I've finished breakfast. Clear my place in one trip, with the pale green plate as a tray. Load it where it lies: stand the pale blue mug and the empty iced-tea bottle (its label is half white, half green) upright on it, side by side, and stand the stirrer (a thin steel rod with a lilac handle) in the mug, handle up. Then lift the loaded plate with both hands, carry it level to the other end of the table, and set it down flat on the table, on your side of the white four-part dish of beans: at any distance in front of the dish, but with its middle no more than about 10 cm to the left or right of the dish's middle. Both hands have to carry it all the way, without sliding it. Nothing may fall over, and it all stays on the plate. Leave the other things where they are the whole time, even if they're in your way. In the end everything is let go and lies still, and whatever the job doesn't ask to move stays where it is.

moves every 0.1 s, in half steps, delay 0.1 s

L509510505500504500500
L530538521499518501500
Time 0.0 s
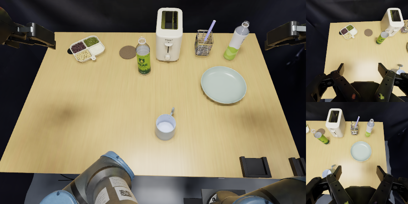C561 R579579332499587549600501501088 L428581336502587550600501495087

L567580540497538500500
L611624552494556500500
L654656545494570500500
L691682523494580503500
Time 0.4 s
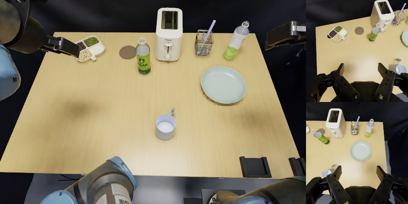C561 R579579332499587549600501501088 L442596343513588546596501471087

L718696487496586501500
L729700446496586501500
L720690407496584501500
L694670379497578503500
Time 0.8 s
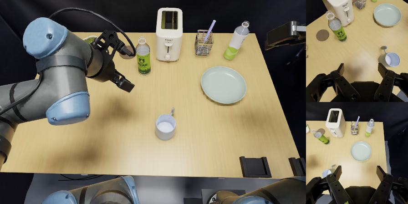C561 R579579332499587549600501501088 L480631340533589531568501426087

L657642368497568503500
L614606382499552501500
L566566419497534500500
L528528463499514499500
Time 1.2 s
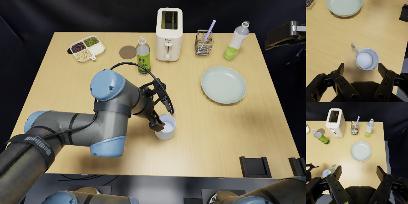C561 R579579332499587549600501501088 L506654320541590516536500407087

L507508490
hold
hold
hold
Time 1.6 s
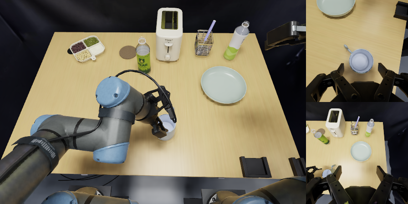C561 R579579332499587549600501501088 L509658316542590513530500405087

hold
L503510497
L506518497
L508528497
L510530501
L511532503
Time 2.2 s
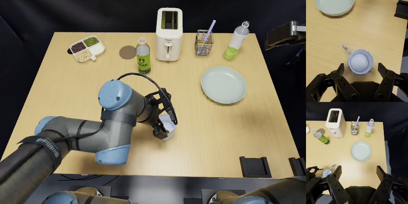C561 R579579332499587549600501501088 L510661315542590513530500405087

L509522503
L510522501
L509522503
L511528503
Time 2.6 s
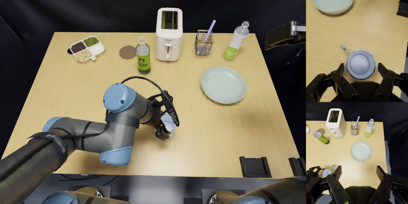C561 R579579332499587549600501501088 L512664316542590513530500405087

L509524503
L509520503
L507516501
L504508501499500501460
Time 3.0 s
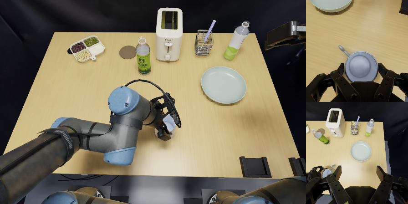C561 R579579332499587549600501501088 L514669316542590513530500405087

L500502500499500501460
L499498501500500500460
L500500500500500500460
L500488500501500501460
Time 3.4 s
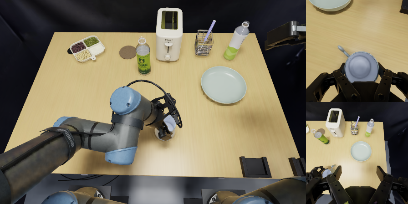C561 R579579332499587549600501501088 L514670316542590512530499405081

L500476500501500501460
L500464503
L500464503
L500464503
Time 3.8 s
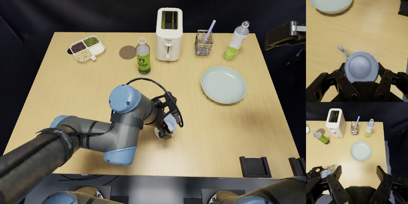C561 R579579332499587549600501501088 L514666316541590513530500405081

L499472501
L500484503
L500494503
hold
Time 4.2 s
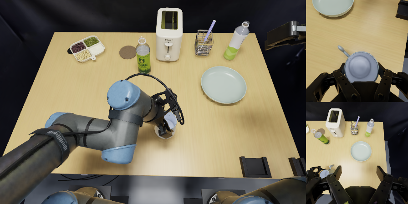C561 R579579332499587549600501501088 L514662316541590513530500405081

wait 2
L503498508
L513490527499496501490
L529480556497492503490
L550470584496488504490
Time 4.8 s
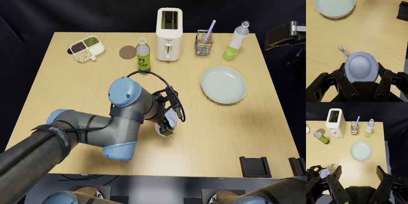C561 R579579332499587549600501501088 L516661319541590513531500405081

L571470605494484506490
L593472617496480507490
L614478624497476506490
L634484623499476504490
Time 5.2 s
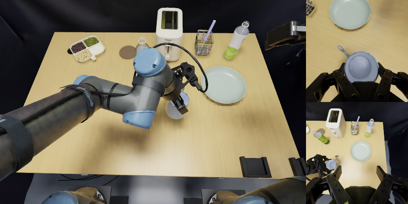C561 R579579332499587549600501501088 L529655338536592515541499409081

L649494616500474503490
L658504602500476503490
L656514583500476500490
L648518565501480499490
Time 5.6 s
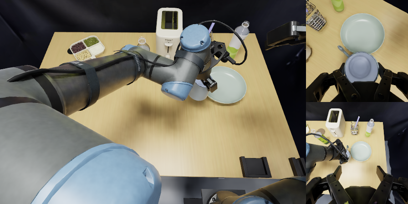C561 R579579332499587549600501501088 L556654359532593520555500417081

L630522547501482499490
L601520531501486499490
L564514517500490500490
L528508505
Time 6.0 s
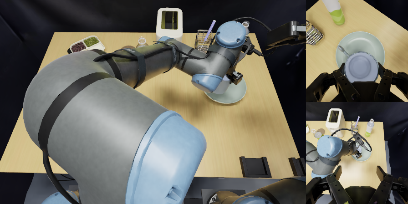C561 R579579332499587549600501501088 L578657367530592524564499423081

L507504501
hold
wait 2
L500514500
L500526500
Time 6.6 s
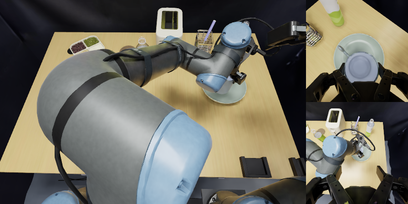C561 R579579332499587549600501501088 L580658368530592525565500424081

L500534500
L500534500
L500534500
L500528500
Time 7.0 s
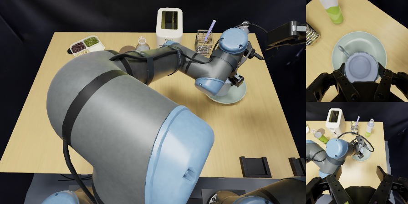C561 R579579332499587549600501501088 L580663368530592525565500424081

L499520499
L499512499
L499510499
L500510500
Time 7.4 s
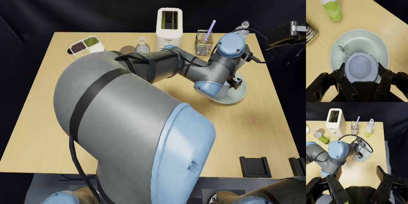C561 R579579332499587549600501501088 L580667368530592525565500424081

L500508500500500500514
L500506500500500500507
L500502500500500500507
hold
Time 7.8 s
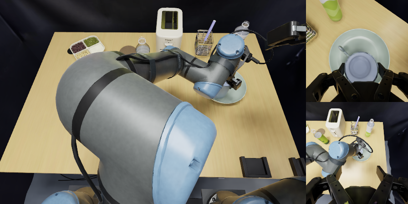C561 R579579332499587549600501501088 L580668368530592525565500424085

L496490496
L493480493
L490470490
L490466493
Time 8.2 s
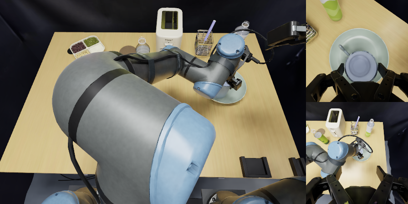C561 R579579332499587549600501501088 L580666367530592524565500424087

L489464492
L489464492
L489464492
L491474495
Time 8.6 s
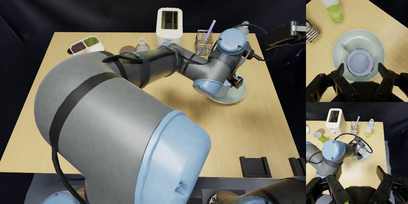C561 R579579332499587549600501501088 L578660365530592525565500424087

L494472497
L497470500
L499462501
L500464503
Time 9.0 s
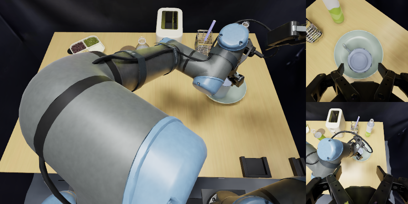C561 R579579332499587549600501501088 L577656364529592524565499424087

L499476501
L499488501
L499494501
L499496501
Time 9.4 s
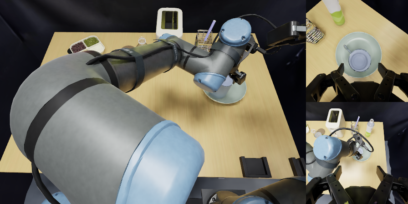C561 R579579332499587549600501501088 L577653365529592524565500424087

L500496500
hold
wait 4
L492506503496496496500
L471522510483482489500
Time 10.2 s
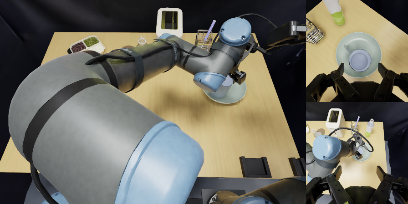C561 R579579332499587549600501501088 L577652365530592524565499424087

L440540522466462478500
L417550529450442471500
L403552529440432464500
L403544526438428463500
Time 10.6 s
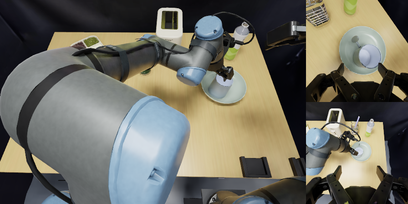C561 R579579332499587549600501501088 L568658368536592515577479440087

L409534523440434464500
L425520520450444471500
L449510512467464479500
L476508505484482490500
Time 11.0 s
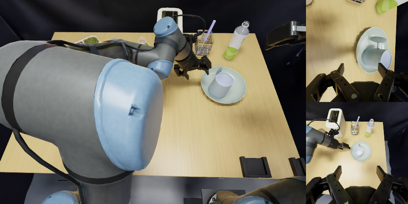C561 R579579332499587549600501501088 L552664372553585500584447489087

L494504500
hold
hold
hold
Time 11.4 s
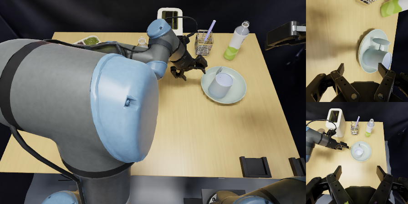C561 R579579332499587549600501501088 L549665372557582499582443499087

R497498506
R493496521499502501500
R488494547497502503500
R482492574496504504500
R477494599494506506500
R473500624492508509500
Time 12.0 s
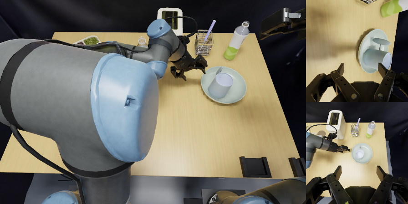C561 R577578341498588547600502500088 L549665372557582499582443499087

R473512646490508510500
R475526665492508511500
R479544677492508511500
R484564687492510511500
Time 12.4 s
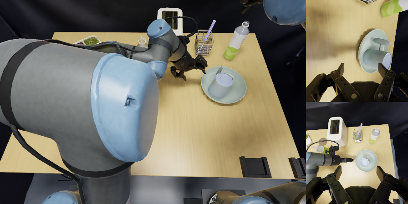C561 R572581368495590543599509494088 L549665372557582499582443499087

R491584691489510512500
R498604692490512513500
R507622687490510513500
R515636675492510511500
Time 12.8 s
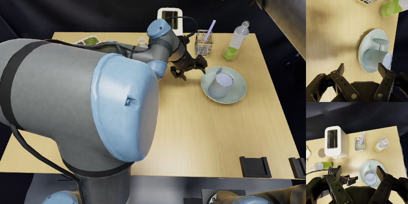C561 R570594398491592538598515488088 L549665372557582499582443499087

R522644659492510511500
R525646641492510511500
R526644620493510510500
R526632597495508509500
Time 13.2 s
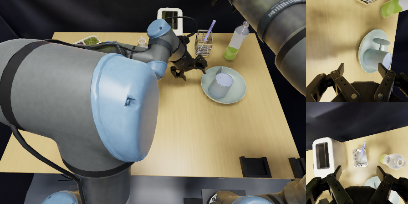C561 R573619428486593534596521481088 L549665372557582499582443499087

R524614576496506507500
R519586555497504506500
R512556534
R506526514
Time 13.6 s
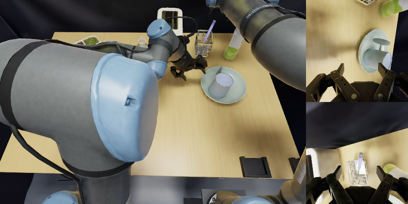C561 R578641444483593532594525476088 L549665372557582499582443499087

R501508504
hold
hold
hold
R503506508493504504466
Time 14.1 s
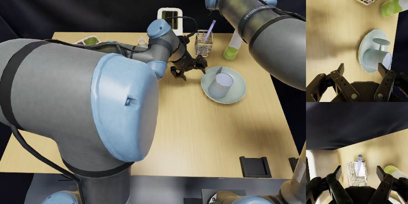C561 R578643445483593532594525476088 L549665372557582499582443499087

R507510515487508507466
R505520515490508507468
R499528510497504503486
R495534509
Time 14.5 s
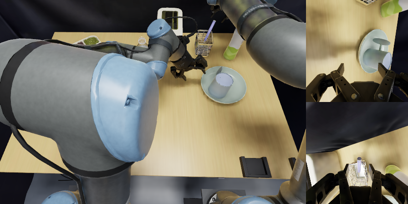C561 R579645447481594528592527471054 L549665372557582499582443499087

R495534509
R493534507
R493532507
R492534506
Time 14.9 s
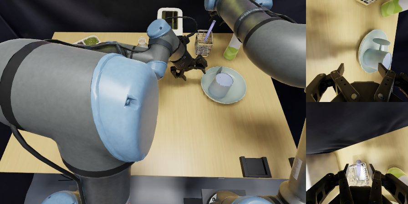C561 R578651449481594528592527471054 L549665372557582499582443499087

R493530504
R494522503
R496516504
R497512503499500499460
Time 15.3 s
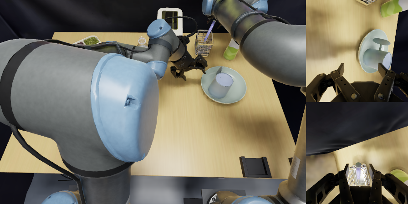C561 R578656450481594528592527471054 L549665372557582499582443499087

R497508503499500499460
R497502500500498500460
R497502500500498500466
R497502500500500500483
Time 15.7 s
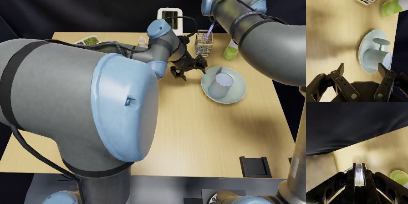C561 R577657450481594528592527471018 L549665372557582499582443499087

R499502499500500500486
R501490501500500500486
R501478504500498500486
R504466507
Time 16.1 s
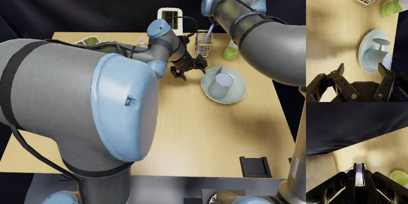C561 R577657450481594528592527472014 L549665372557582499582443499087

R506464508
R506464508
R506464508
R506462508
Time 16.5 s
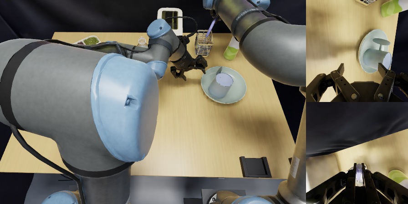C561 R578651451481594527592527472014 L549665372557582499582443499087

R504470507
R504470507
R504468507
R507466507
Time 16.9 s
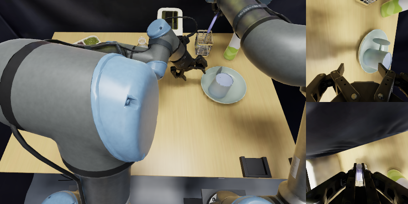C561 R579645453481594528592527472014 L549665372557582499582443499087

R507468507
R506468508
R506468508
R504470507
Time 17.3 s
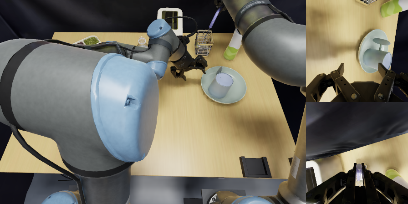C561 R580639454481594528592527472014 L549665372557582499582443499087

R506474506
R504474507
R504472507
R506470508
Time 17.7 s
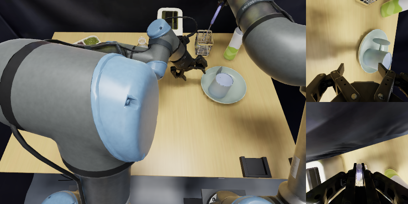C561 R581634455481594528592527472014 L549665372557582499582443499087

R506470508
R506470508
R504472507
R503484503
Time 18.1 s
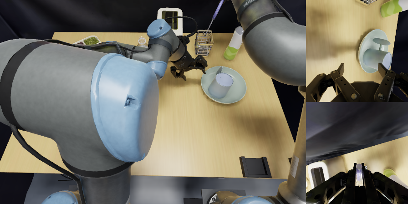C561 R581629457481594528592527472014 L549665372557582499582443499087

R501494501
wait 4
R501498496
R497490483501494499490
R494478463504484499490
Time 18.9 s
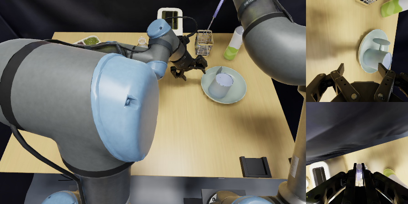C561 R582627457481594527592527472014 L549665372557582499582443499087

R488460441508476497490
R483454420510470496490
R482454400513466493490
R479456383515460493490
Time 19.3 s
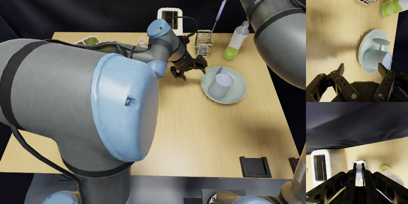C561 R580622445479594528596525487014 L549665372557582499582443499087

R478464367515456493490
R479470358515456493490
R479482352517456491490
R483490350517460491490
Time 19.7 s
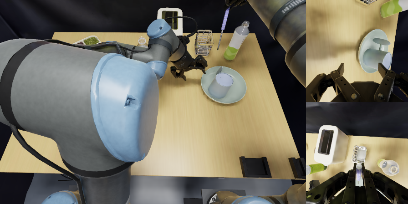C561 R577616421475592531597521515014 L549665372557582499582443499087

R483500356515462493490
R485506369514466494490
R488510388514470494490
R490510415510478496490
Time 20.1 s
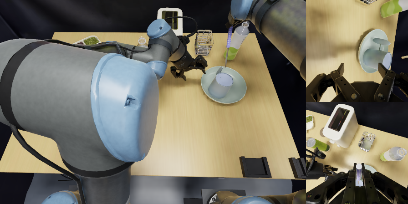C561 R574617398472590533592515537014 L549665372557582499582443499087

R493506446506488497490
R495502476
R498498493
hold
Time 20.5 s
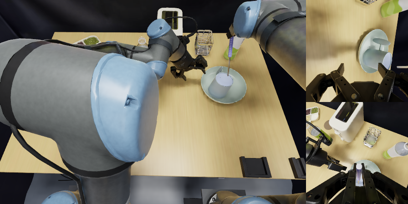C561 R573618387471589534588511546014 L549665372557582499582443499087

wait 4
R493508496503490497490
R487516490507482496490
R483522486508474494490
R481520485510476496490
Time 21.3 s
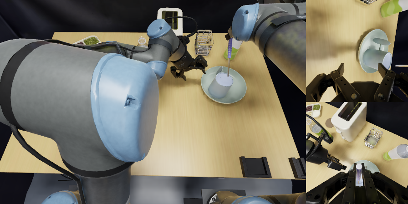C561 R572620386470589534585508552014 L549665372557582499582443499087

R481520485510476496490
R481520485510476496490
R486522483507476496490
R485522480507476496490
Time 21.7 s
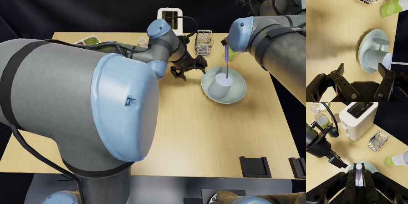C561 R569624383468588535576502565014 L549665372557582499582443499087

R488522478507478496490
R488518480507480496490
R490520482507480496490
R488520480508478497490
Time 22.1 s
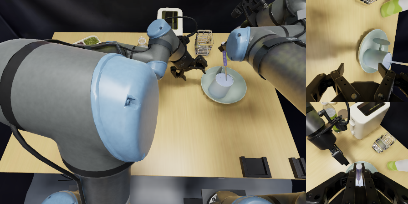C561 R567627379466588534566497575014 L549665372557582499582443499087

R488522478508476497490
R491520480507480496490
R494520480507482496490
R495522479507480496490
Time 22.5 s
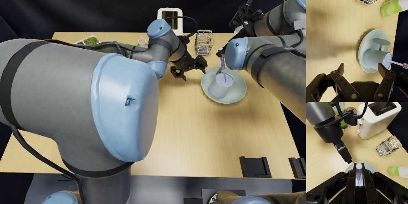C561 R565631376463587534555491583014 L549665372557582499582443499087

R495522476507478496490
R498520479506480497490
R497520480506482497490
R497520480507482498490
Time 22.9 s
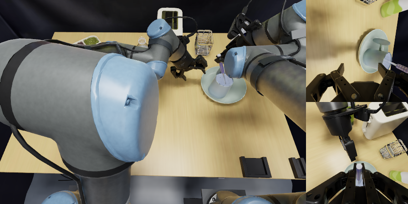C561 R564635372461586532544486589014 L549665372557582499582443499087

R497524480507482496490
R498522482507484496490
R500526483506484497490
R501528484506484497490
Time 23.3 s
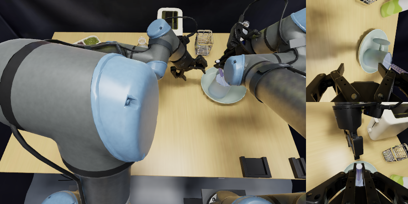C561 R564639368460586532534482592014 L549665372557582499582443499087

R503530486506484497490
R504530487506486497490
R504524490503492500490
R503518491
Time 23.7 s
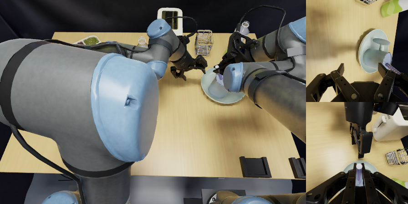C561 R564644366459586531525478594014 L549665372557582499582443499087

R501510496499500499532
R501506499499500499532
R501504499500500500532
R500500500500500500520
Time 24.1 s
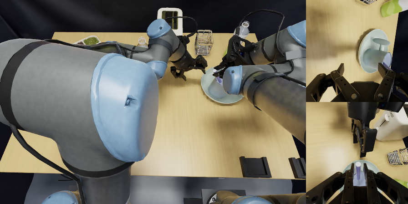C561 R564646365458586531524478595032 L549665372557582499582443499087

R507492496500500500506
R511480494
R515472490
R511476491
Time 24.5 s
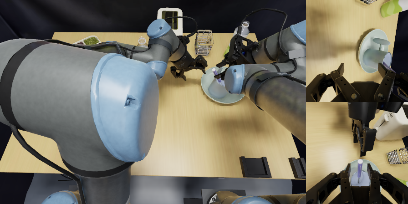C561 R565644364459586530523478595045 L549665372557582499582443499087

R513476493499502501540
R513474493499500501540
R514470491501500501540
R511476491501500501527
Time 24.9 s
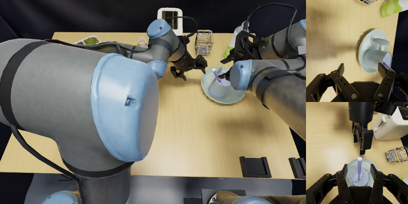C561 R567640363458586530524479595061 L549665372557582499582443499087

R507486496501502501513
R504496499
hold
hold
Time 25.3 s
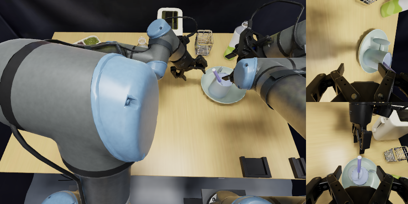C561 R568637362458585531524478594088 L549665372557582499582443499087

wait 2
R506494514499504501500
R519484555499514507500
R543470611498528517500
R571466660498540526500
R599468689496548530500
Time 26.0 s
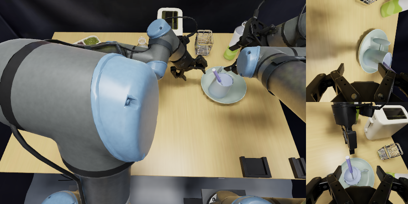C561 R573633374456583535536480591088 L549665372557582499582443499087

R623478696496552533500
R635492683496550533500
R635504654498544531500
R615512617498534526500
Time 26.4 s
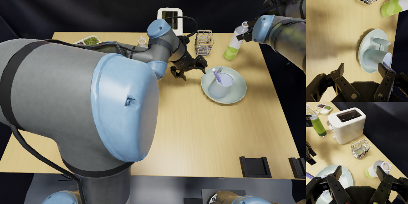C561 R595629408453574548565492576088 L549665372557582499582443499087

R579512573498522517500
R536508532499510507500
R509504508
hold
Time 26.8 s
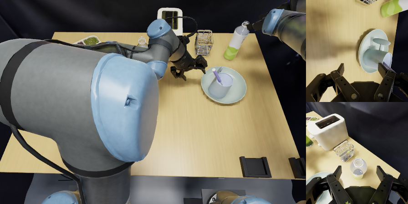C561 R608631421453570553575500566088 L549665372557582499582443499087

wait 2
R497512503
R494524506
R492534509
R492536509
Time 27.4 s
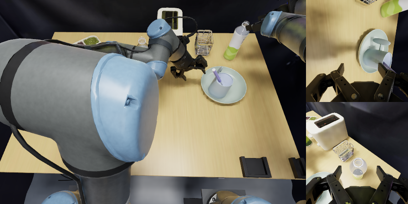C561 R608633421453570554575499566088 L549665372557582499582443499087

R492534509
R490534507
R490536507
R492528506
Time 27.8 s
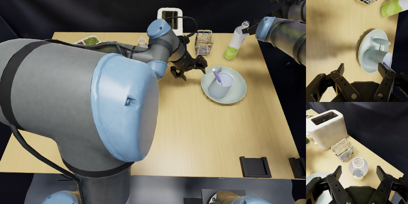C561 R606639423453570554575499566088 L549665372557582499582443499087

R493526507
R492528506
R490534507
R490536507
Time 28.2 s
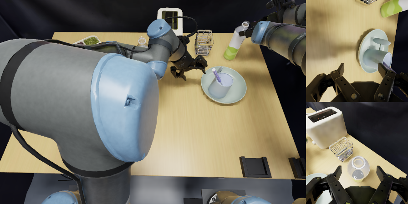C561 R605642424453570554575499566088 L549665372557582499582443499087

R490534510
R493530507
R494522506
R494516503
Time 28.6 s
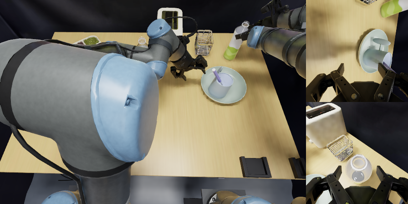C561 R604648425453570554575499566088 L549665372557582499582443499087

R496512501500500500460
R497506500500500500460
R500504500500500500460
R500504500499500501460
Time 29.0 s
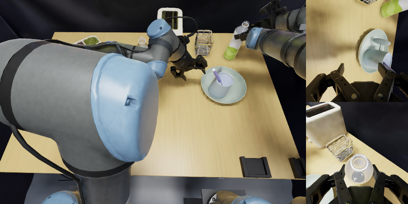C561 R603649426453570554575499566066 L549665372557582499582443499087

R500492500499500501460
R499480499499500501460
R500468500500500500460
R500460500
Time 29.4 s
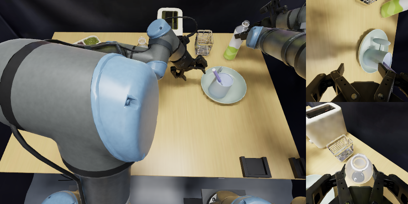C561 R603649426453570553575500566063 L549665372557582499582443499087

R500462500
R500472500
R501472501
R501468501
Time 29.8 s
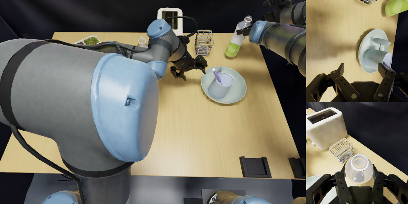C561 R603643426453570553575500566063 L549665372557582499582443499087

R500462500
R500468500
R500480500
R500490500
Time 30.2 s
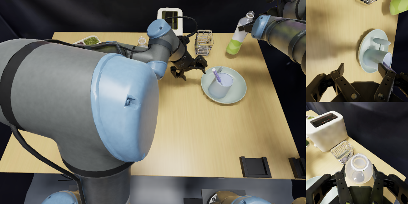C561 R603638426453570553575500566063 L549665372557582499582443499087

R500496500
R500496500
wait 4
R495498482501496499490
R485498435501486496490
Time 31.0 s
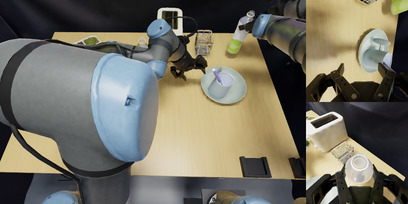C561 R603637426453570553575500566063 L549665372557582499582443499087

R466498373501472493490
R454502326501464493490
R447504307504462496490
R451508326506466497490
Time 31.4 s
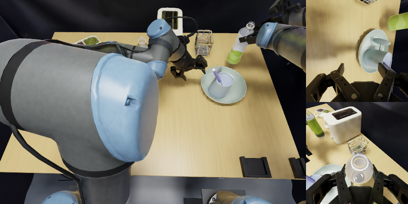C561 R598637407448571547565497576063 L549665372557582499582443499087

R465508378504476499490
R483506442501490499490
R495504485
hold
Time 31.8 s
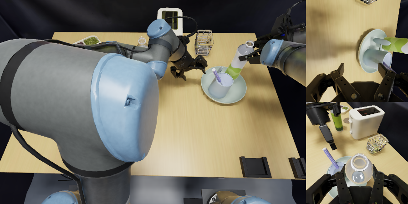C561 R591638383442571540552494585063 L549665372557582499582443499087

hold
hold
R496512496
R491524495
R490532493
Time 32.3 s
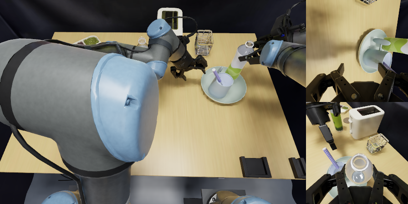C561 R591638382442571540552494585063 L549665372557582499582443499087

R490534493
R493532493
R493534493
R496526496
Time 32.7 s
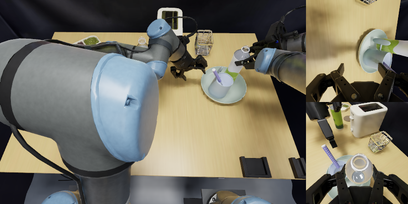C561 R589644381442571540552494585063 L549665372557582499582443499087

R497518497
R500510500
R500512500
R500510500500500500525
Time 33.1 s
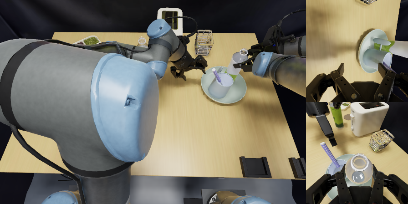C561 R589647381442571540552494585063 L549665372557582499582443499087

R499508499500500500525
R499504499500500500525
R500502500499500501517
R508494494
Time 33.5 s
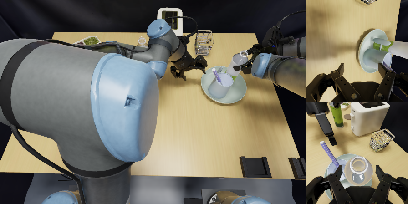C561 R589648380442571540552493585086 L549665372557582499582443499087

R517488488
R524484484
R525480485
R525478485
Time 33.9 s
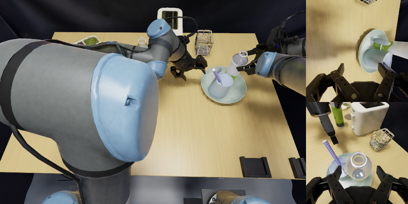C561 R592646378442571540552495585088 L549665372557582499582443499087

R525478485
R524480484
R522482485
R521480487
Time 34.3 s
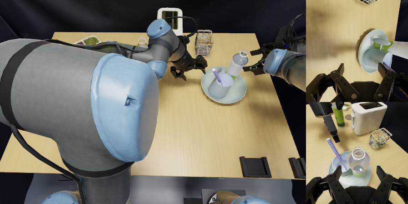C561 R596643376442571540552495585088 L549665372557582499582443499087

R521480487
R514486491
R507492496
R503496500
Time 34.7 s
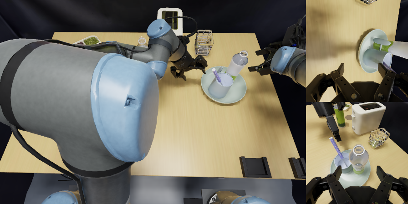C561 R599640374442571540552494585088 L549665372557582499582443499087

hold
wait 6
R501504501497502500500
R510518504485510505500
R520538508469520509500
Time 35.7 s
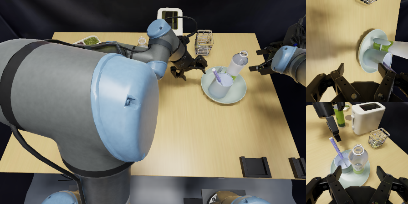C561 R599640374442571540553495585088 L549665372557582499582443499087

R530558509452532512500
R537570508441540515500
R541578503432548515500
R542584499430552516500
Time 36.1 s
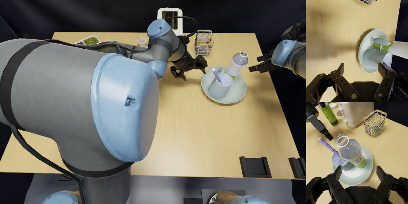C561 R605649375443577529568524570088 L549665372557582499582443499087

R542584494427552513500
R541580489429550510500
R537572488435546507500
R529562487443540504500
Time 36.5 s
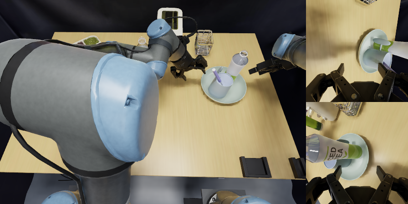C561 R611662374443581514580550533088 L549665372557582499582443499087

R522548488456530502500
R514530491472518501500
R506516494487508499500
R501508499
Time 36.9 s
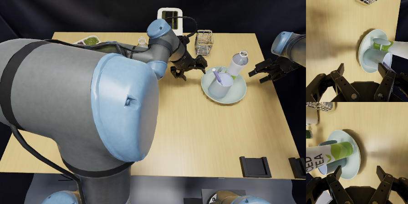C561 R616670372444583501583556500088 L549665372557582499582443499087

R500506497
hold
hold
hold
R496508499500500500460 L507510501500500500460
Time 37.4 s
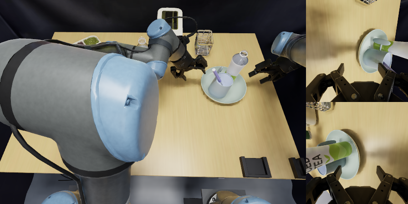C561 R616671372444583501583556498088 L549665372557582499582443499087

R491514497499500501460 L513520501500500500460
R489516497499500501460 L520528500500500500460
R487516499500500500460 L520526500501502501460
R489516500500500500474 L520526500500502500469
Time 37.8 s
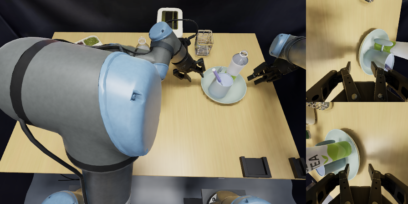C561 R615673372444583500583556498048 L551668372557582499582443499050

R489518497500500500481 L520528500500500500480
R490516499 L520528500500500500494
R491512497 L516520498
R492510500 L514520500
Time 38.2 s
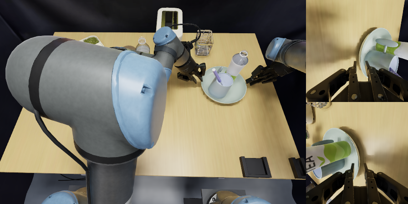C561 R613676372444583500583556498026 L554673372557582499582443498025

R490512499 L517522500
R487516502 L520528500
R489516500 L520526500
R489516500 L518524501
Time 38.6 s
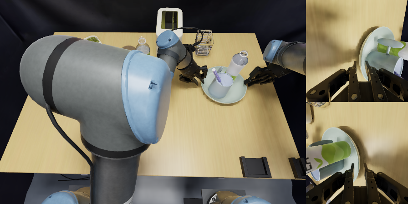C561 R612678372444583501583556498026 L557677372556583499583444498025

R490514499 L517522500
R492512500 L513518498
R492510500 L510512498
R493508502500500500489 L507508501500500500489
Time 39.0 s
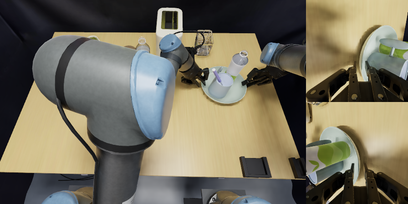C561 R610680372444583501583556498026 L559681372556583499583444498025

R494506500500500500489 L506506500500500500489
R497504500500500500484 L503502500500500500484
R499502499499500501493 L503500500500500500494
R497500500499500501486 L501500499500500500486
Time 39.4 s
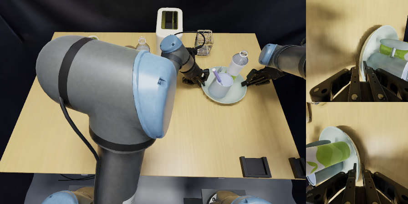C561 R609681372444583501583556498011 L560681372557583499582443498011

R497498500500500500492 L501498499500500500492
R499498501500500500492 L501498499500500500492
R500498500500500500493 L501498499500500500493
R500494500500500500493 L501494499
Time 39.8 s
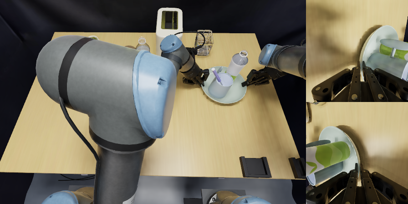C561 R609681372444583501583556498007 L560681373556583499583444498007

R497490500500500500493 L501488499
R499478501 L501478499
R499468501 L501468501
R499462501 L501462501
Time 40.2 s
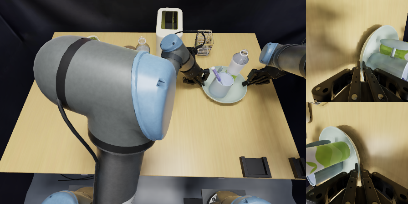C561 R609679371444583500583556498007 L560680372556583499583444499007

R499474501 L501472501
R499476501 L501476501
R499478501 L501476501
R499480501 L501478501
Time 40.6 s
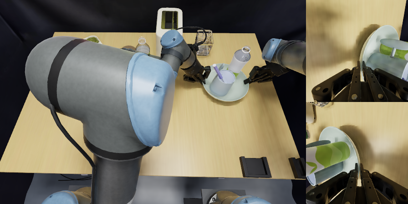C561 R609675371444583500583556498007 L560675372556583499583444499007

R499490501 L501488501
R499496501 L501494504
R499496501 L503496503
L501496501
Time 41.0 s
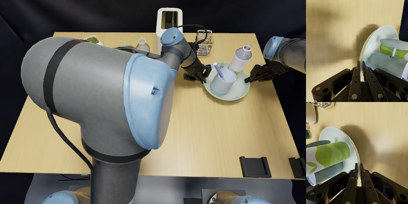C561 R609673372444583500583556498007 L560674372556583499583444499007

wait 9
R496498499 L499496499
R493496499 L496496499
R481496493 L484496493
R473496491 L476496491
R467496485 L470496488
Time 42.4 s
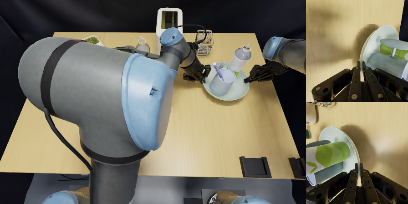C561 R608673371444583500583556498007 L559673371556583499583444499007

R467496488 L470496488
R467496488 L470496488
R473498491 L476496491
R474496489 L476496491
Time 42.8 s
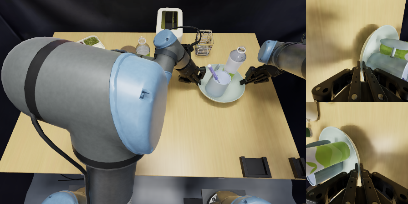C561 R603673368444583500583556498007 L553673369556583499583444499007

R470496488 L474496489
R466496487 L469496486
R466496487 L470496488
R467496488 L470496488
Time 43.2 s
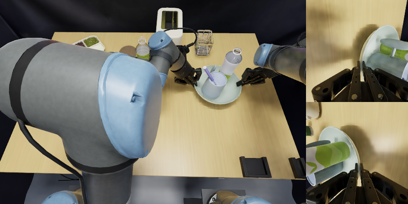C561 R598672366444583500583556498007 L549673367556583499583444499007

R467496488 L470496488
R466498487 L470496488
R467498485 L470496488
R469496486 L470496488
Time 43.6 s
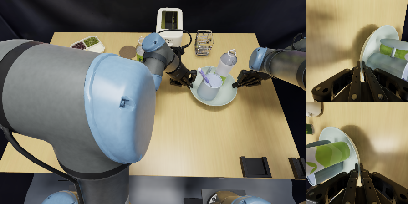C561 R592672364444583500583556498007 L543673364556583499583444498007

R469496486 L471496486
R467496488 L469496486
R466496487 L469496486
R466496487 L469496486
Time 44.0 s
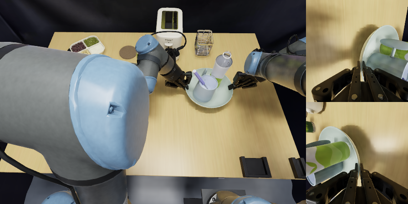C561 R588672362444583500583556498007 L538672362556583499583444498007

R469496486 L471498486
R469498486 L471498486
R467496488 L470496488
R466496487 L469496486
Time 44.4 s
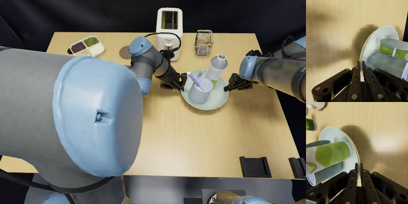C561 R582672359444583500583556498007 L532672360556583499583444498007

R467496488 L469496486
R467498485 L470498485
R469498486 L471498486
R469496486 L471498486
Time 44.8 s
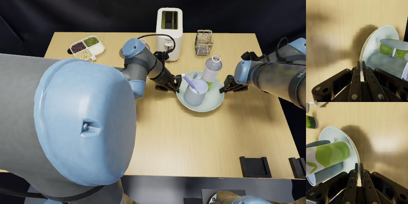C561 R577671357444583500583556498007 L527672357556583499583444498007

R467496488 L470496488
R466496487 L469496486
R466496487 L469496486
R467498491 L470498491
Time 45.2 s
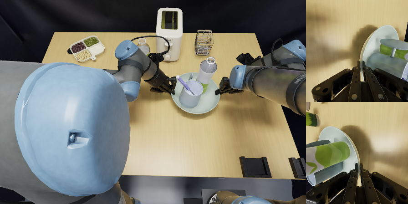C561 R571671354444583500583556498007 L521671355556583499583444498007

R466498495 L469498495
R466498498 L469498498
R465496496 L467498496
R465498496 L467498496
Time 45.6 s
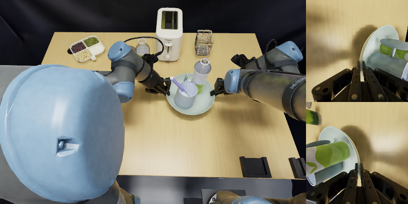C561 R565671353444583500583556498007 L515671354556583499583444498007

R466498498 L467500496
R465498499 L467498499
R466498501 L469498501
R465498499 L467498499
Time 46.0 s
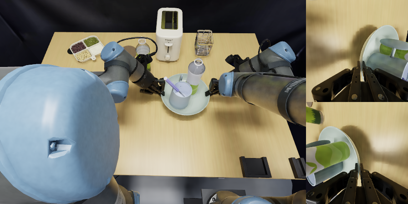C561 R559671353444583500583556498007 L510671353556583499583444498007

R465498499 L467500499
R465498499 L467500499
R465498502 L466500501
R465498502 L466500501
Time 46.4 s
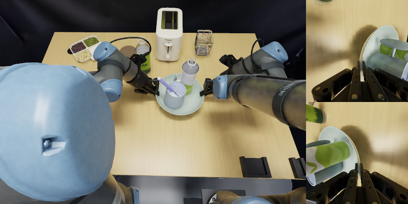C561 R553671353444583500583556498007 L504671354556583499583444498007

R465498502 L467500499
R465500499 L467500499
R465500499 L467500499
R465498499 L467500499
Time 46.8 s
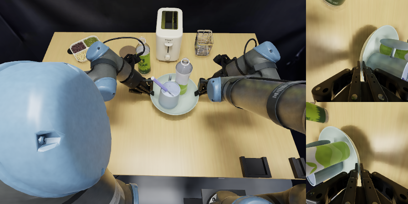C561 R547671353444583500583556498007 L498671354556583499583444498007

R466498501 L467500499
R463498501 L467500499
R463498501 L467500499
R463500501 L466500498
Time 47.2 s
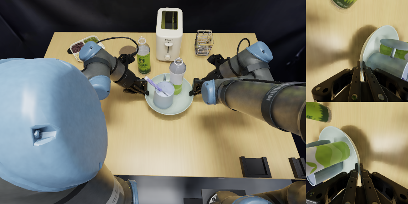C561 R541671353444583500583556498007 L492671354556583499583444498007

R466500501 L467500499
R466500501 L467500499
R466500501 L467500499
R463500501 L467500499
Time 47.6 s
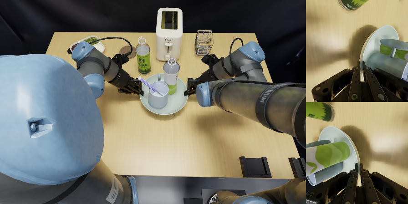C561 R536671353444583500583556498007 L487671354556583499583444498007

R463500501 L467500499
R465500502 L467500499
R463500501 L466498501
R463500501 L466498501
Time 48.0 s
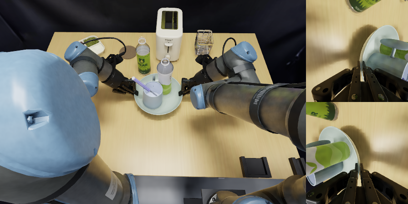C561 R530671353444583500583556498007 L481671354556583499583444498007

R466498501 L466498501
R466500501 L469500501
R466500501 L469500501
R465500502 L466500501
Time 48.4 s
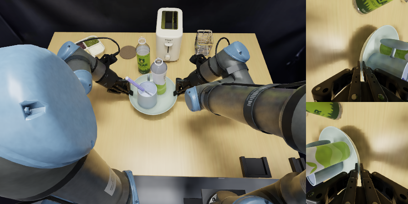C561 R524671353444583500583556498007 L475671354556583499583444498007

R463500501 L466500501
R465498502 L466498501
R465500502 L466498501
R465498502 L466500501
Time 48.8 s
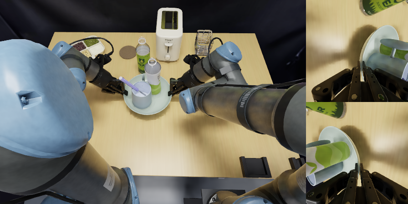C561 R518671353444583500583556498007 L469671354556583499583444498007

R465500502 L466500501
R466500501 L467502499
R465502502 L467502499
R465502502 L467502499
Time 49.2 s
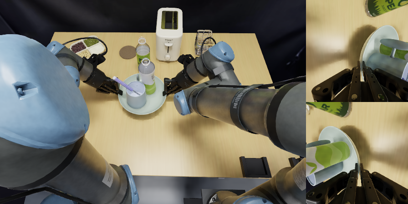C561 R511671354444583500583556498007 L462671354556583499583444498007

R465502502 L466502501
R465500502 L467504499
R465502502 L467504499
R465500502 L467504499
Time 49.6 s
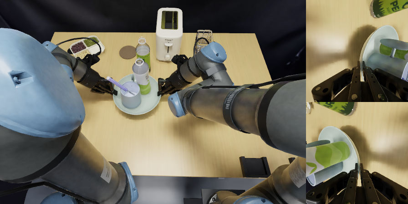C561 R505671354444583500583556498007 L456671355556583499583444498007

R465502502 L467504499
R465502502 L467504499
R465502502 L467504499
R465502502 L467504499
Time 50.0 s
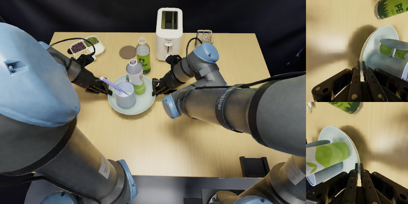C561 R500672354444583500583556498007 L451672355556583499583444498007

R465502502 L467504499
R465502502 L467504499
R465502502 L467504499
R465502502 L467504499
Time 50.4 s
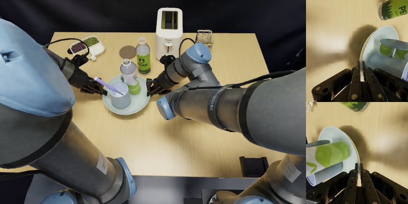C561 R494672354444583500583556498007 L445672355556583499583444498007

R466502501 L467506499
R466502501 L467506499
R465502502 L467506499
R465502502 L466504498
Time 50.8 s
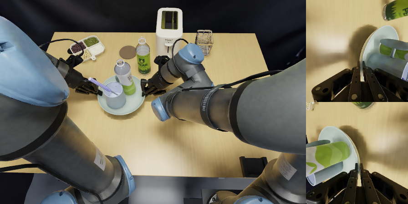C561 R488673354444583500583556498007 L438673355556583499583444498007

R465502502 L466504498
R465502502 L466504498
R465502502 L467504499
R465502502 L467504499
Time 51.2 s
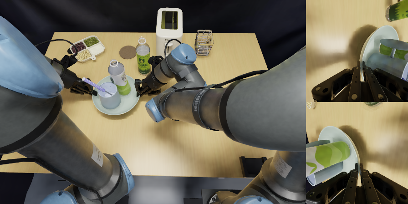C561 R482673354444583500583556498007 L432673355556583499583444498007

R466502501 L467506499
R465502502 L467506499
R465502502 L467506499
R465502502 L466504498
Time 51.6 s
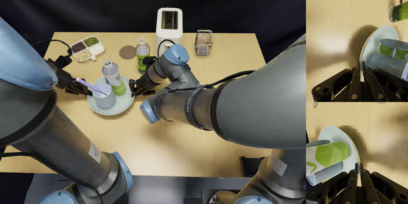C561 R476674354444583500583556498007 L426674355556583499583444498007

R465502502 L466504498
R465502502 L467504496
R465502502 L467504499
R465502502 L467506499
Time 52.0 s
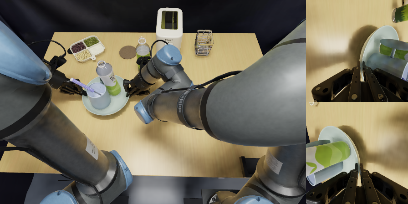C561 R470674355444583500583556498007 L420674356556583499583444498007

R465502502 L467506499
R465502502 L467506496
R465502502 L467504496
R465502502 L467504496
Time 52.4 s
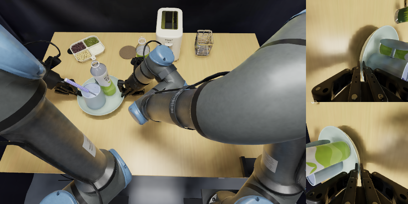C561 R464675355444583500583556498007 L414675356556583499583444498007

R465502502 L467504499
R465502502 L469506498
R465502502 L467506499
R465502502 L467506496
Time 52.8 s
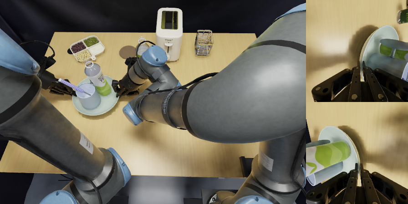C561 R458675355444583500583556498007 L409675356556583499583444498007

R465502502 L469504498
R465502502 L469504498
R465502502 L469506498
R466502501 L467506496
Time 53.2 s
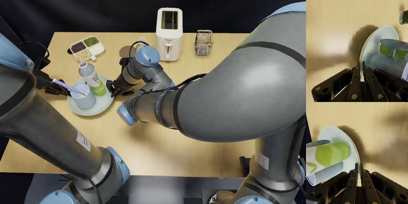C561 R453676355444583500583556498007 L403676356556583499583444498007

R466502501 L467506496
R465502502 L466504498
R465502502 L467506499
R468504502 L472508498
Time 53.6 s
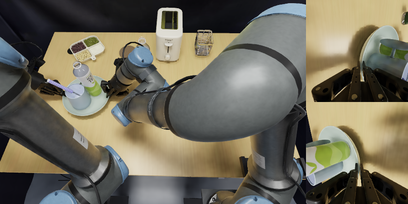C561 R446676355444583500583556498007 L397676356556583499583444498007

R472508501 L474510498
R479510502 L482512496
R486512500 L489514497
R493510502 L496512496
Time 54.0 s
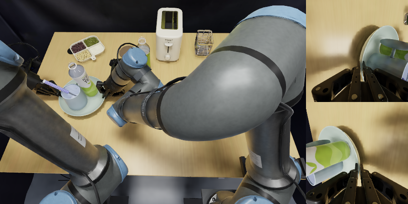C561 R442677355444583500583556498007 L393677356556583499583444498007

R496508501 L497510497
R499506501 L500508497
R499506501 L500510497
R499506501 L500510497
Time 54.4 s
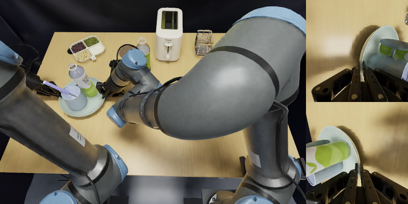C561 R441679355444583500583556498007 L392679356556583499583444498007

R499506501 L500510497
R499504501501500501514 L500508497499500499514
R499504501 L500506497
R499502501501500501506 L501504496499500499506
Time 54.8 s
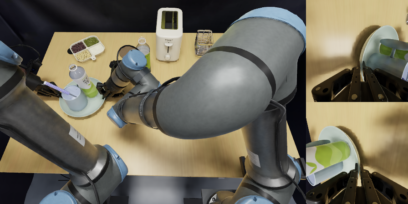C561 R441680355444583501583556498013 L392680356556583499583444498012

R501506499499500499495 L499504499
R501504499500500500505 L499502499500500500504
R501502499500500500512 L499502499500500500511
R506490500500500500511 L493490499500500500511
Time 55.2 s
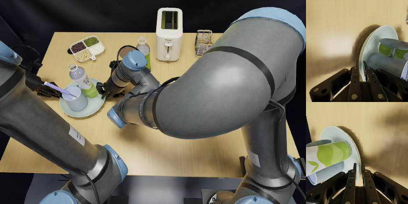C561 R441680355444583501583556498020 L392681356557582499582443498019

R514482500 L484480499
R518472501 L480472500
R521470501 L479470502
R521470501 L480470500
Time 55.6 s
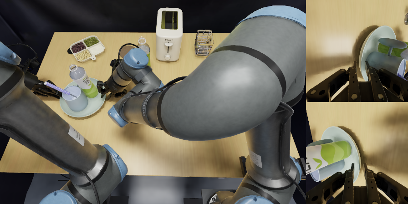C561 R443677355444583500583556498025 L390678356557582499582443499024

R520472502 L480472500
R520474502500500500525 L482472499500500500525
R518472501500500500525 L480472500500500500525
R521470501500500500523 L480470500501500501524
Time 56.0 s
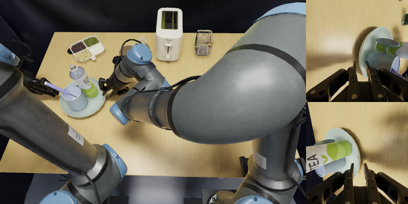C561 R446673355444583500583556498034 L387673356557582498582443499031

R518472501501500501509 L480472500501500501512
R513482501 L489480500
R506492500 L493490502
R503496503
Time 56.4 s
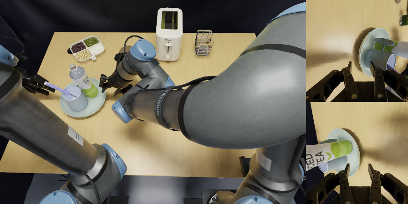C561 R449669355444583500583556499050 L384669356557582499582443498049

hold
hold
hold
hold
hold
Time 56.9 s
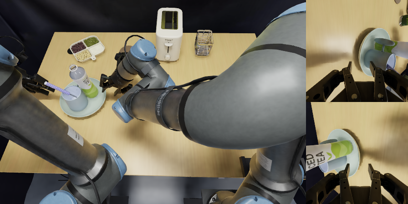C561 R449668355444583500583556499050 L384669356557582499582443498049

hold
hold
hold
hold
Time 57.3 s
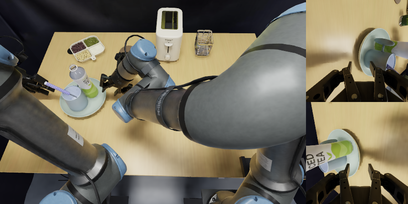C561 R449668355443582500582557499050 L384669356557582499582443498049

hold
hold
hold
hold
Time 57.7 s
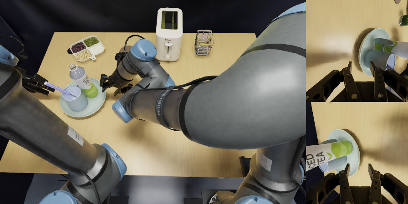C561 R449668355443582501582557499050 L384669356557582499582443498049

hold
hold
hold
hold
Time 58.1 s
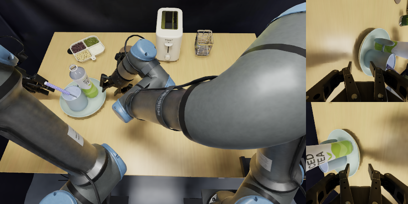C561 R449668355443582501582557499050 L384669356557582499582443498049

done
